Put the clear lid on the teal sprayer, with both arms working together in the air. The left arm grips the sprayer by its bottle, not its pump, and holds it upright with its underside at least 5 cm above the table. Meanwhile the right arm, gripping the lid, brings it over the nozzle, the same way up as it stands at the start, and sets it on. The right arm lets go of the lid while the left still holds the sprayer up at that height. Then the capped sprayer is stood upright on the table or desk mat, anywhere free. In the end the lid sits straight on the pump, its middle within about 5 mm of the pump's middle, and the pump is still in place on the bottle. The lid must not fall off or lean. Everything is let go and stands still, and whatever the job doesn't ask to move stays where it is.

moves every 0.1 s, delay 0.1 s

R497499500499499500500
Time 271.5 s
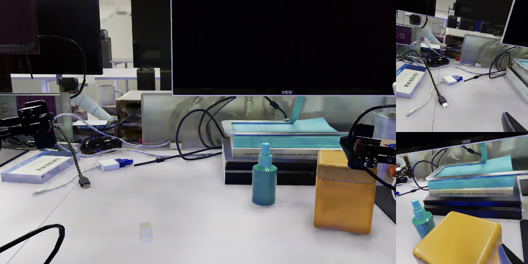C513 R565537392472509596595519526088 L436527388513498599597481487087

R494498499498498499500
R486494499497496498500
R481491498496494497500
R473488498494492496492
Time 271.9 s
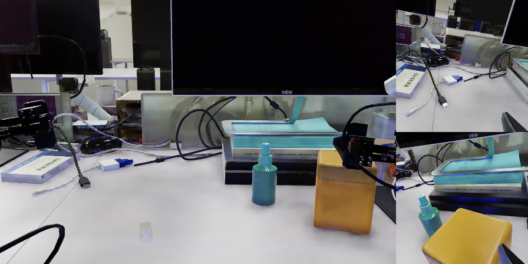C513 R561537392468514594594518529088 L436527388513498599597481487087

R468487497492490495492
R465488497492489494490
R465491497492489493493
R474494498494492495500
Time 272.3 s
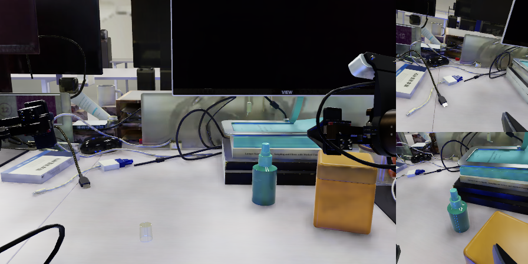C513 R548533390456526586590514541077 L435527388513498599597481487087

R473498497494492494494
R467501497492490493495
R474500497494491495500
R474504497495491495494
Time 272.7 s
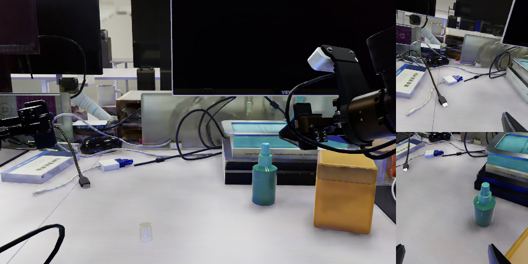C513 R537533389449538577585510551070 L435527388513498599597481487087

R468509496494489494494
R472509496495490495500
R472509497496490495494
R468511497496489495494
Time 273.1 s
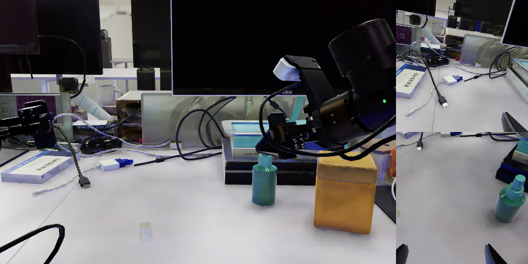C513 R527537387445549567580507560064 L435527388513498599597481487087

R470511497496489495500
R470511497496489495494
R467513497496489494495
R470513496496489495500
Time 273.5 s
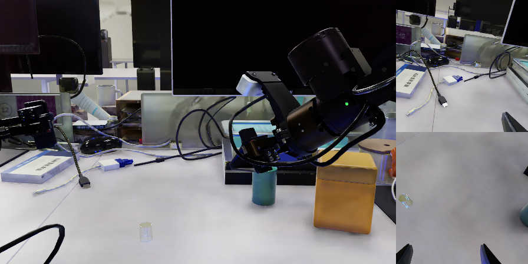C513 R516544386442559556572505570056 L435527388513498599597481487087

R470513496497489495494
R467514496497488494494
R470512496497489494500
R473511496497490495495
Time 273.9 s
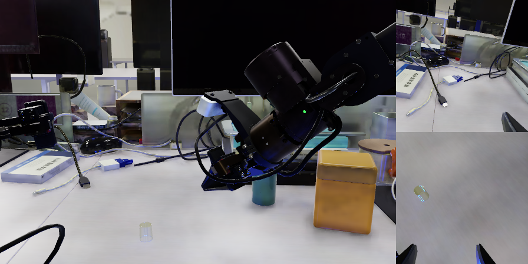C513 R505551385441568544562502579050 L435527388513498599597481487087

R477511496497491495495
R480511496497491495500
R485507496498493496500
R488505496498495497500
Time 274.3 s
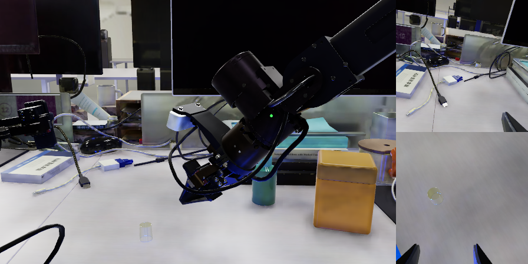C513 R497555384442573536554501584046 L435527388513498599597481487087

R489505496499495497500
R490504497499495498500
R491503497499496498500
R491502497499497499500
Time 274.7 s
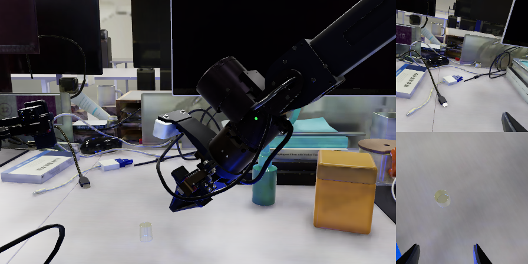C513 R493558383443576532549500587046 L435527388513498599597481487087

R494501497499497499500
R494502497499497499500
R493502497499497499500
R494502497499497499500
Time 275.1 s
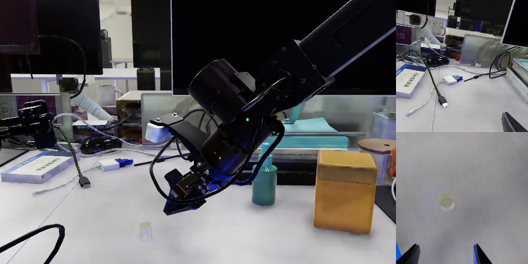C513 R491559383444577530547500588046 L435527388513498599597481487087

R496500498
R498499498
R498498498
R498498498
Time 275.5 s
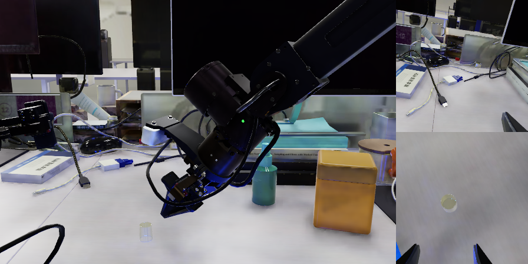C513 R490560383444578529546500589046 L435527388513498599597481487087

R498498498
R499499498
hold
hold
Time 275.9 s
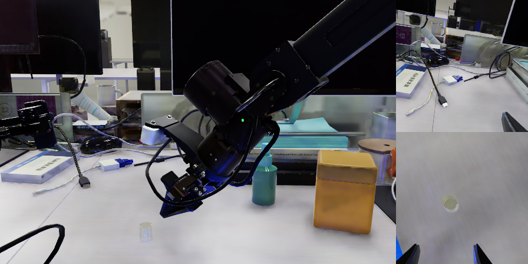C513 R490559382444578528545500589046 L435527388513498599597481487087

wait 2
R498501501
R496503502
R492508506
R488511508
R485513511
R484513512
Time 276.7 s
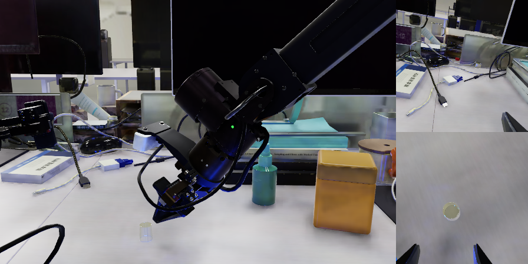C513 R486563384444578528545500589046 L435527388513498599597481487087

R489509509
R492508507
R492508506
R492508506
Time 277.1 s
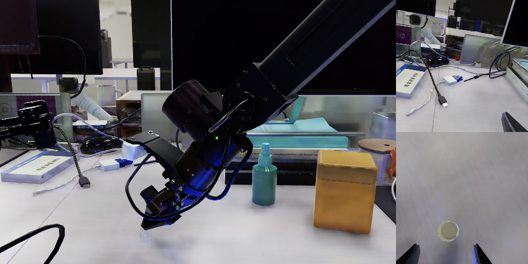C513 R482567386444578528545500589046 L435527388513498599597481487087

R495505505
R496504504
R496505504
R495506505
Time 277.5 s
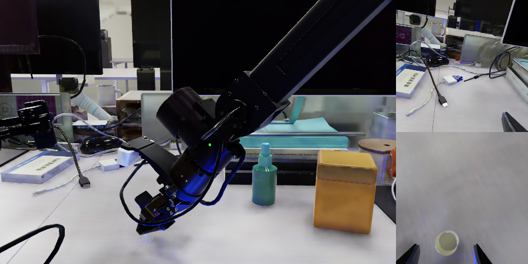C513 R480569387444578528545500589046 L435527388513498599597481487087

R496505504
R497504504
R497504504
R498503503500501501463
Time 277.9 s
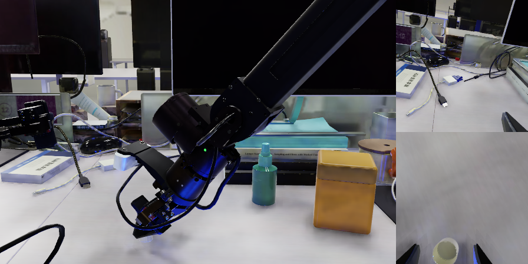C513 R478571388444578528545500589046 L435527388513498599597481487087

R499501502500501500463
R500500502500500500477
R501501501500500500490
R501502501500501500490
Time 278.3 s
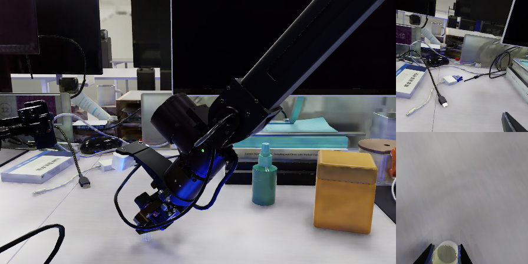C513 R478571389444578528545500589020 L435527388513498599597481487087

R501502501500501500490
R501502501
R501502501
hold
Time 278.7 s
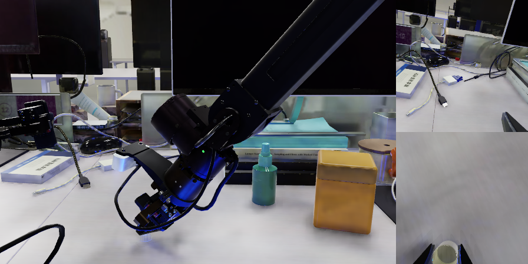C513 R478571389444578528545500589020 L435527388513498599597481487087

hold
hold
R501496500
R501491500
R502480501 L505502502500502500500
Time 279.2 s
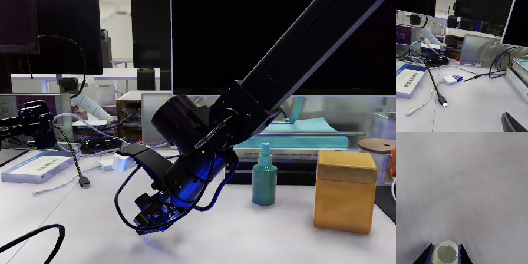C513 R478571389444578528545500589020 L435527388513498599597481487087

R502469502 L511503503500504501500
R510464504 L522505506500507502500
R518466506 L528506509500508503500
R515476504 L522504508501506502500
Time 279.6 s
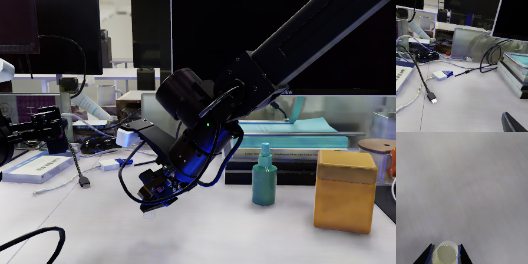C513 R481561390444577529546500589020 L442530390521502598596482479087

R518480505 L523501508503507502500
R524480506 L529503510503509502500
R529478509 L534504510503511503500
R530479508 L533501510504510502493
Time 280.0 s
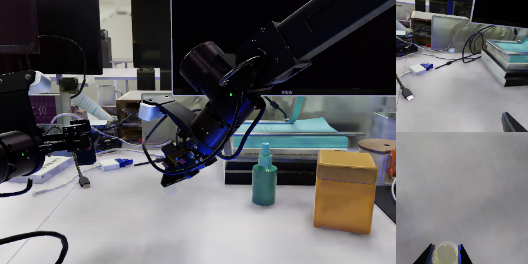C513 R489552395444577530547500588020 L453535394533505594593484468087

R530481507499497499490 L533500510504510502493
R530481508499497500490 L533498511505511501500
R518487504499497500490 L521494508505507500500
R517485504500497500490 L523495506505508500500
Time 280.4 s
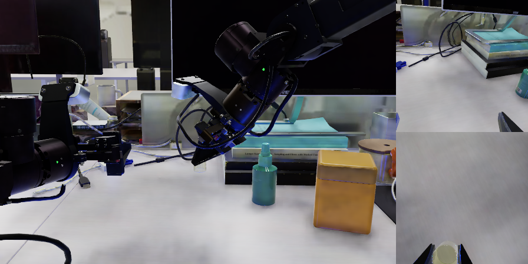C513 R500546399445578529547500588020 L465539398544507589589487457081

R523482506500497500490 L530501508503510502500
R529477510 L535504509502512502500
R518484504500497501490 L523500505503508501500
R517486502499496501490 L523501505503508501494
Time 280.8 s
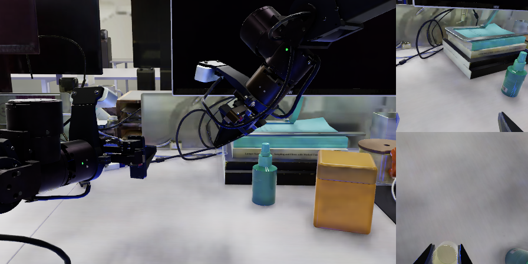C513 R509540404445578530547500588020 L475542402554508584584489447081

R523483505499497501490 L530503508503510502494
R529477509 L536506509502513502500
R517484504 L523502504502509501500
R517486502499496501490 L523503504502509501500
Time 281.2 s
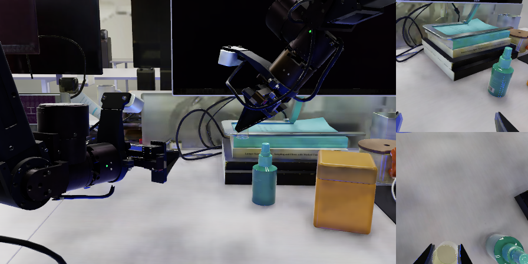C513 R518534408444578529547500588020 L485544406563509577577491437076

R523483505499497501490 L530505507503510502500
R528479508 L536508508502513503500
R516486502500497500490 L523504504502509502500
R516486502499496501490 L523506503502509502495
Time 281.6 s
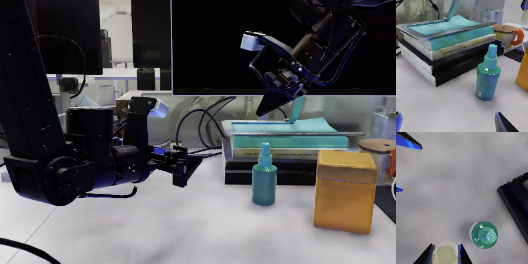C513 R527528412444578529547500588020 L495547410572509569569494428076

R522483505499497501490 L530509506501511503495
R526481507 L533509506501512503500
R516487502499497501490 L523507503501509502500
R512490501498496501490 L519507501501507502500
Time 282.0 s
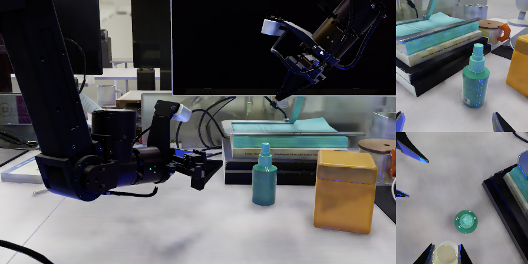C513 R536522416444578530547500588020 L505550413579511560561496421072

R512490501499496501490 L518506502501507502500
R512490501499497501490 L517505502501507502500
R508491500499498502490 L514505501501506501500
R506492499499498502490 L512504500501505501500
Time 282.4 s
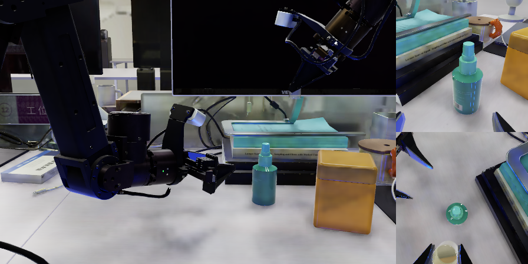C513 R542519418444578528546500589020 L511552415583512554555498417072

R504493499499498502490 L510503499500504501500
R501495498499497502490 L507501499500503501500
R500496497499497502490 L506502499500503501500
R501495498 L507502499501504501500
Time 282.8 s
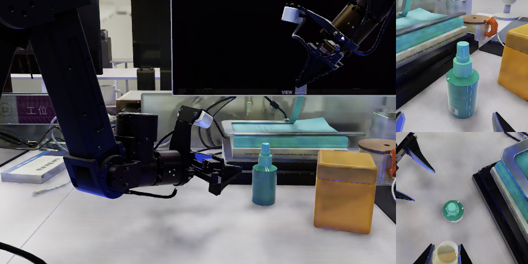C513 R544517419444578528545501589020 L514553416585513552552498415072

R503494499 L508502499501504501500
R503494499 L509502500501504501500
R500496498 L506502499
R498497497 L503501498
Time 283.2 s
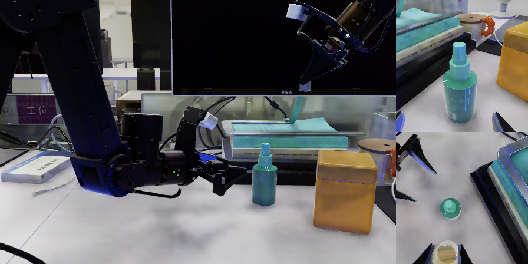C513 R547516420444578528545501589020 L517554417586513549549499413072

R497497496 L502500497
R497497496 L502500498
R497497497 L501500498
R496497497 L501500498
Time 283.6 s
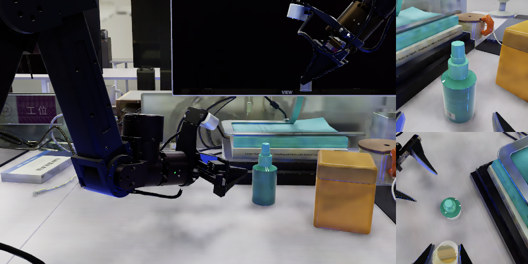C513 R547516420443578527544501590020 L517554417586513549549499413072

R497498497
R498499498
hold
hold
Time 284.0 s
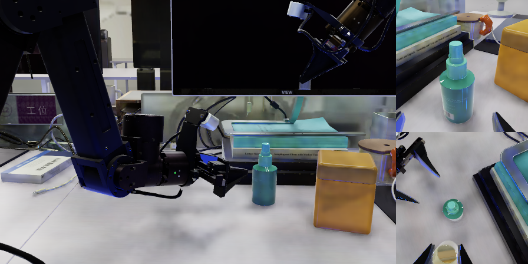C513 R546516419442577526544502590020 L517554416587513548548500412072

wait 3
L503502501
L507504502
L514509506
L519511509
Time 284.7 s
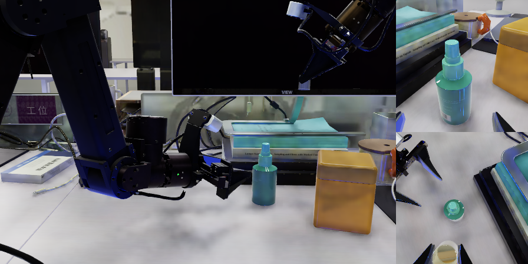C513 R546516419442577526543502590020 L519555416587513547547499412072

L521510511500498499495
L519506511500498499495
L515504510
L509503507
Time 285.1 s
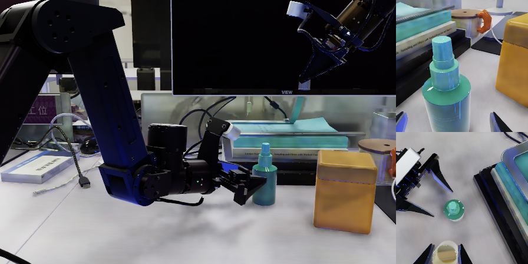C513 R546515419442577526543502590020 L527559420587513547547500412068

L507503506
L507502506
L507502506
L506502506
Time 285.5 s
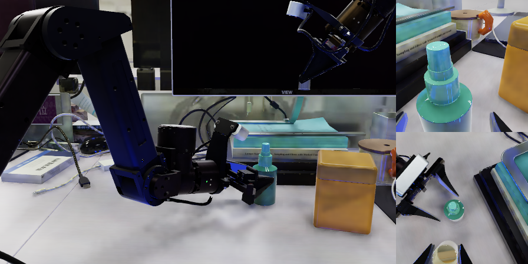C513 R546515419442577526543502590020 L530560422587513547547500412068

L506502506
L505502505
L506502505
L504501504
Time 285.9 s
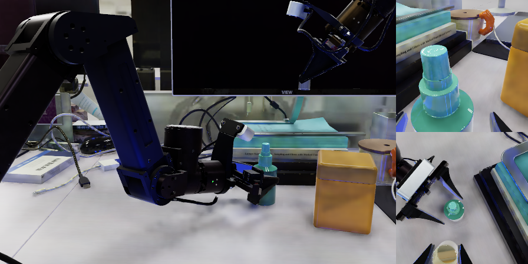C513 R546515419442577526543502590020 L533560423587513547547500412068

L501501503499499500463
L499501503499499500463
L499501502500499500477
L499501502500499500485
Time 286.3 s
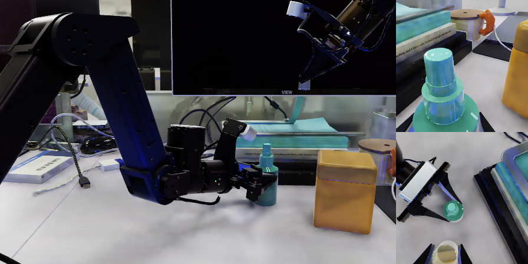C513 R546515419442577526543502590020 L534560423587513547547500412046

L499501502500499500485
L499501502499499500485
L499501502
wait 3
L499497501
L499493501
R495500502500499500490 L499484500
R490500503500497500490 L500474500
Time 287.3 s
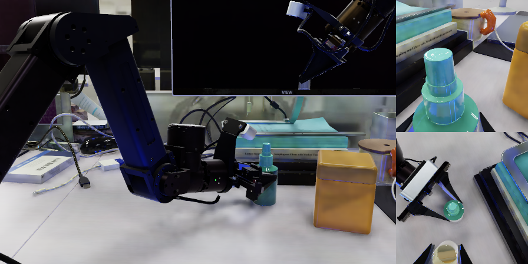C513 R545515419442577526543502590020 L533560424587515547548499412046

R478500507500494500490 L496464499502502498490
R469500511499491499490 L492460499503503498490
R478501508499494499490 L494472498502503498490
R480503507499495499490 L489478497502505498490
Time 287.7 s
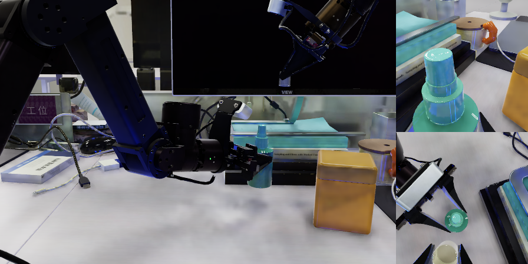C513 R535514421439577520534502594020 L530549425587515548549499413046

R476502509500494499490 L485481495501507499490
R473503509500493499490 L484476497502507498490
R479505507499495499490 L486477497503506498490
R484505506500497499490 L488482494503507498490
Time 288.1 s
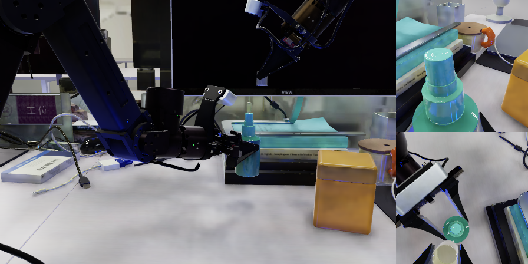C513 R527514424437576516526502596020 L524546425589515544545497411046

R487506506 L489484495503506498490
R489505506500499498490 L491484495503505498490
R492505506 L495486495503505499490
R494506505 L497487496503504499490
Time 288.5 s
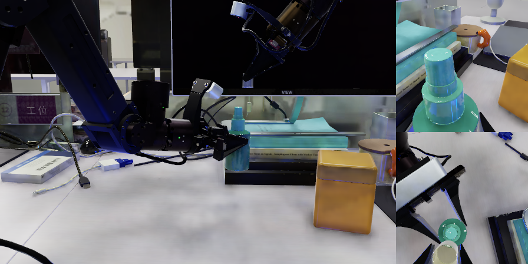C513 R521515425437577513523502597020 L520543424590515540541497409046

R495506505 L498489496503504499490
R495506505 L498488496503503498490
R497505505 L499488496503503498490
R498505505 L500489497503503498490
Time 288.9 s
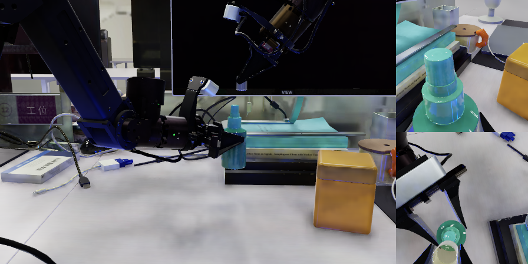C513 R518517425437577512522502597020 L518542424591515539539497408046

R497506505 L501490497503503498490
R498505504 L502490496503502498490
R500504503 L502490496503502498490
R501503503 L502490497503502498490
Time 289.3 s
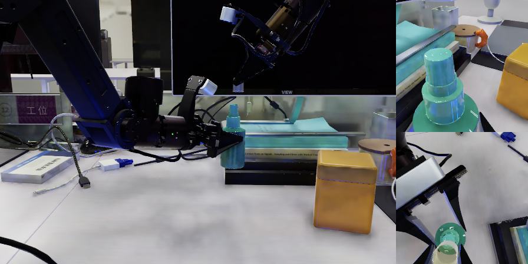C513 R517517426437577512522503597020 L518542424591515538539497408046

R502503503 L502491498503502499490
R502502503 L502494498
R501502503 L502496499
R501502502
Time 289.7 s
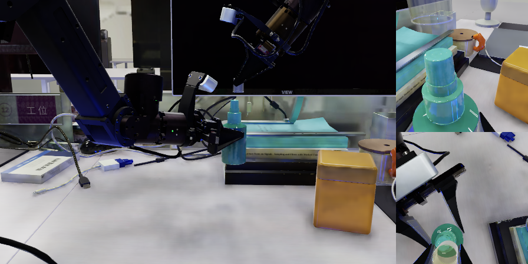C513 R517518426438577513523502597020 L518540423592513537537499407046

R501502502
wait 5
R500500500
R499500499
R498501498
R498501497
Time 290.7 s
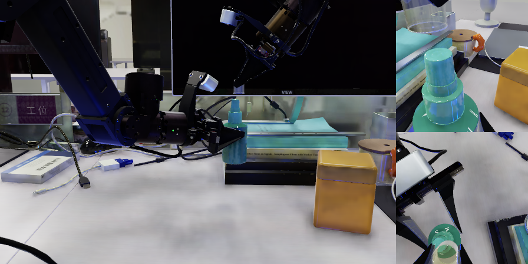C513 R517519426439578513524502597020 L518539423592513537537499407046

R497499496
R496498495
R496499495
R497500496
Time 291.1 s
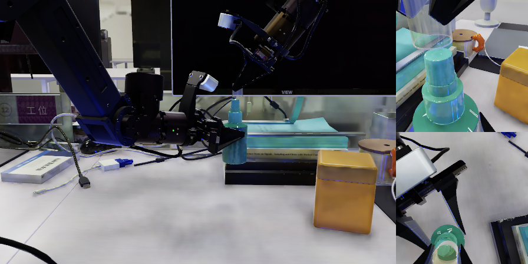C513 R517520425439578513523503597020 L518539423592513537537499407046

R498502498
R499503498
hold
R499500499
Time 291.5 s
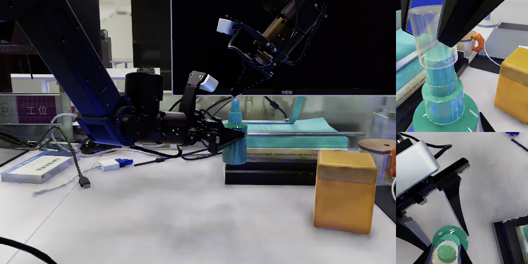C513 R516522424439578513524503597020 L518539423592514537537499407046

R499501499
hold
R499499500
R499497500
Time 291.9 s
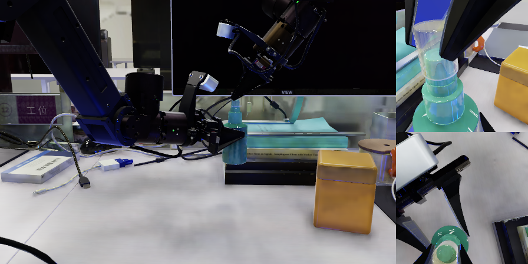C513 R516524424439578513524503597020 L518539423592514537537499407046

R499497499
R500497499
R500497499
R499497499
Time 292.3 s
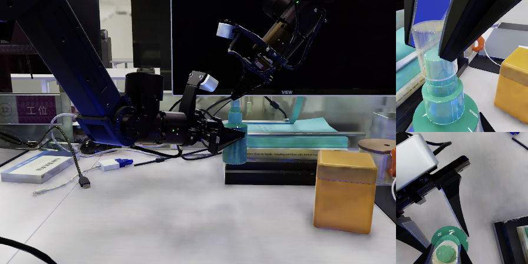C513 R516524424439578513524502597020 L518539423592513537537499407046

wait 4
R500500500
R500501500
R500503500
R500504500
R500506500
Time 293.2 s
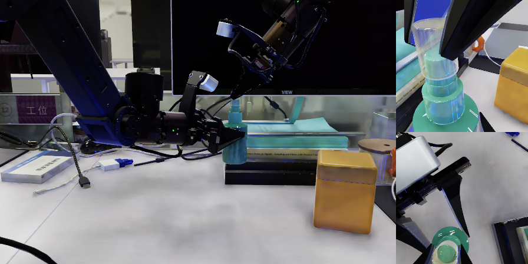C513 R516524424438578513523502597020 L518539423592513537537499407046

R500506500
R500506500
R500506500
R501506500
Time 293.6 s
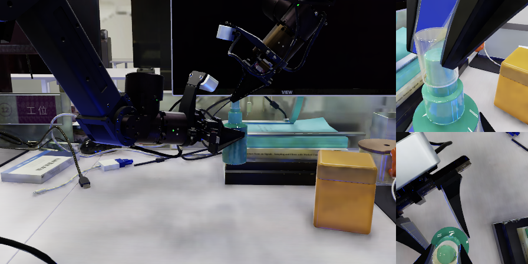C513 R516525424438577514523501597020 L518539423592513537537499407046

R501505501
R501503501
R501502501
R501502501
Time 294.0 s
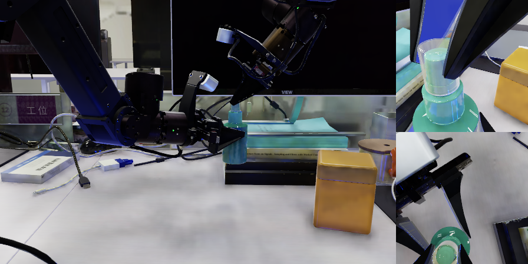C513 R516526424438577514523502597020 L518539423592513537537499407046

R501502501
R501502501
R500502500
R500502500
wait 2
R500501500500500500525
R500501500500500500525
R500500500500500500516
hold
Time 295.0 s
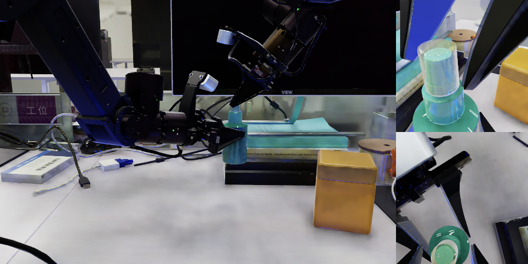C513 R516527424438578514524502597042 L518539423592513537537499407046

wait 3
R502497499
R505494499
R511486497 L499505500
R515479494 L500509500
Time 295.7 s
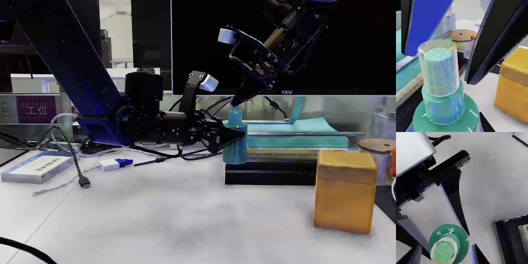C513 R517526424439578514524502597043 L518539423592513537537499407046

R520472491 L500522500
R521470490 L499531500
R513480491 L499524499
R509486492 L499519500
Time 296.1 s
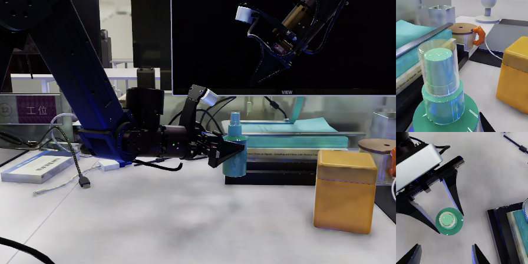C513 R525516424439578515525501597043 L518547423592514537537499407046

R508487493 L500520500
R509486495 L499524499
R507489495 L499519499
R504493495 L499514499
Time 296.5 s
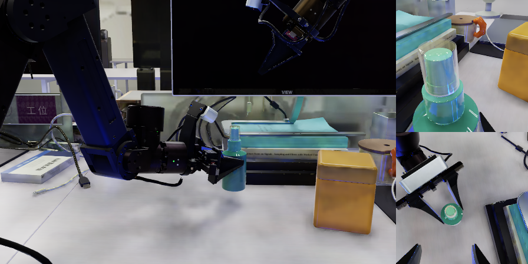C513 R528511422439578515525500597043 L518553423592513537537499407046

R502496496 L499512499
R501497497 L499512499
R501497497 L499512499
R501497497 L499512499
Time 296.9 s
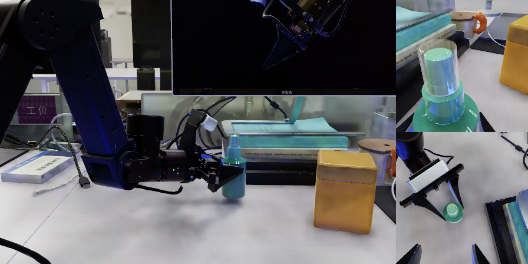C513 R530510422439578515524501597043 L518557423592513537537500407046

R500497497 L499509499
R499498497 L499508499
R499499498 L499508499
R499500498 L499507499
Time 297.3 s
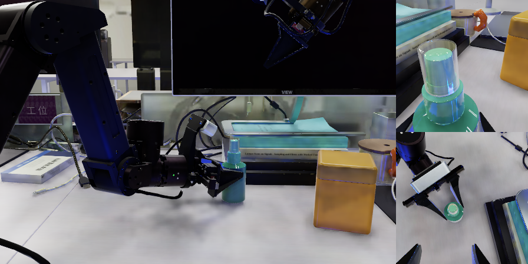C513 R530509422439578515524501597043 L518559423592513537537500407046

R499500498 L499505499
R499500498 L500504499
L500504499
L499504499
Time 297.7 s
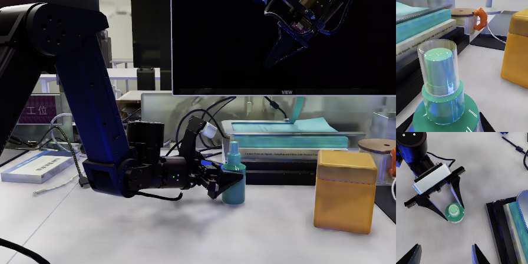C513 R530509421438578514524501597043 L518560423592513537537499407046

L500503499
L500502499
hold
hold
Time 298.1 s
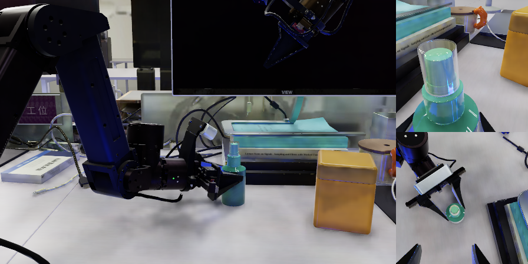C513 R530509421438577514524502597043 L518560423592513537537499407046

hold
L500500500500500500525
L500500500500500500525
L500501500500500500518
hold
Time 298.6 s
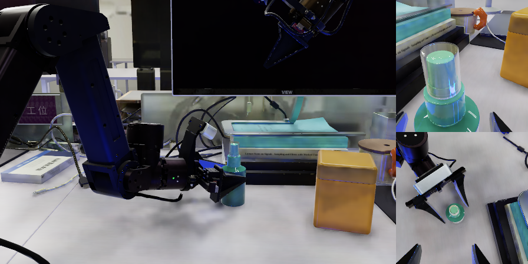C513 R530509421438577513524502597043 L518560423592512537537500407068

hold
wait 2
L496501499
L493500498
L485497495
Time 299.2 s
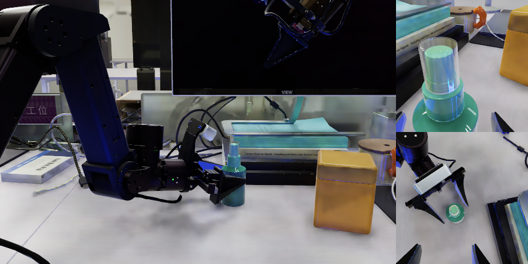C513 R530509421438577513524502597043 L518561423592513536537499407070

L480492494
L476487493
L477486493
L481486494
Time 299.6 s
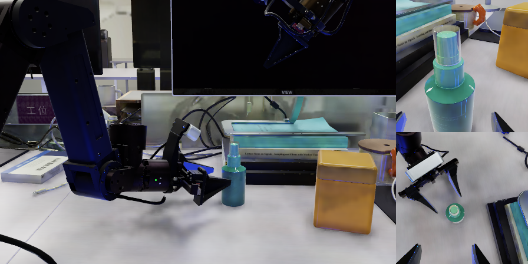C513 R530509421438577513524502597043 L510560420592514537537498407070

L482484494
L480481493
L484484495
L490490496
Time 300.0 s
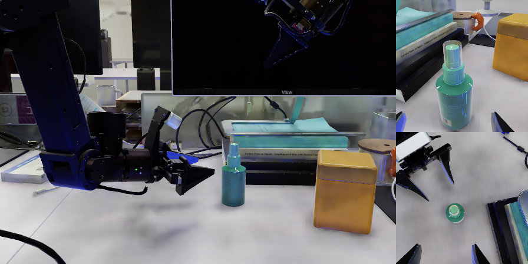C513 R530509421438577513524502597043 L503553417592512537537500407070

L495497497
L498498499
hold
hold
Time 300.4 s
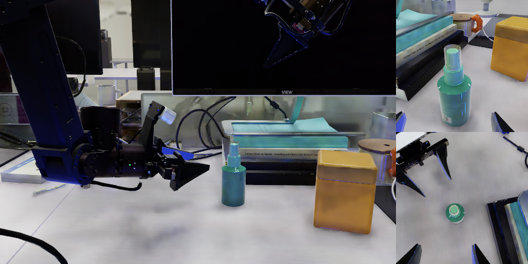C513 R530509421438577513524502597043 L501552416592513537537500407070

hold
hold
hold
hold
hold
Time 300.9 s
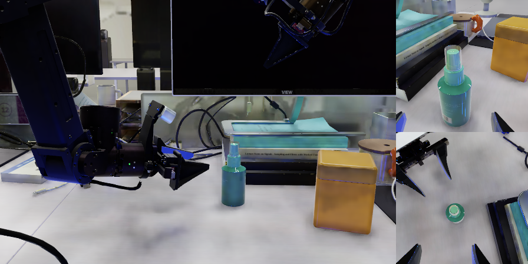C513 R530509421438577513524502597043 L501551416592513537537499407070

hold
hold
hold
hold
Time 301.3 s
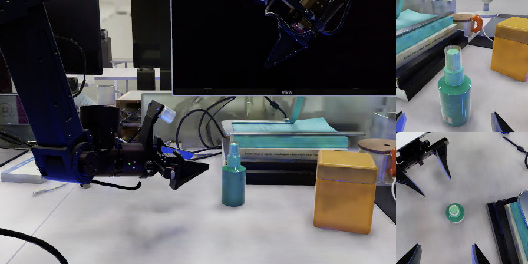C513 R530509421438577513524502597043 L501551416592513537537499407070

hold
hold
hold
hold
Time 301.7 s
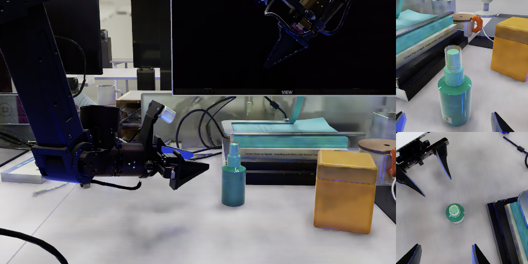C513 R530509421438577513524502597043 L501551416592513537537499407070

done
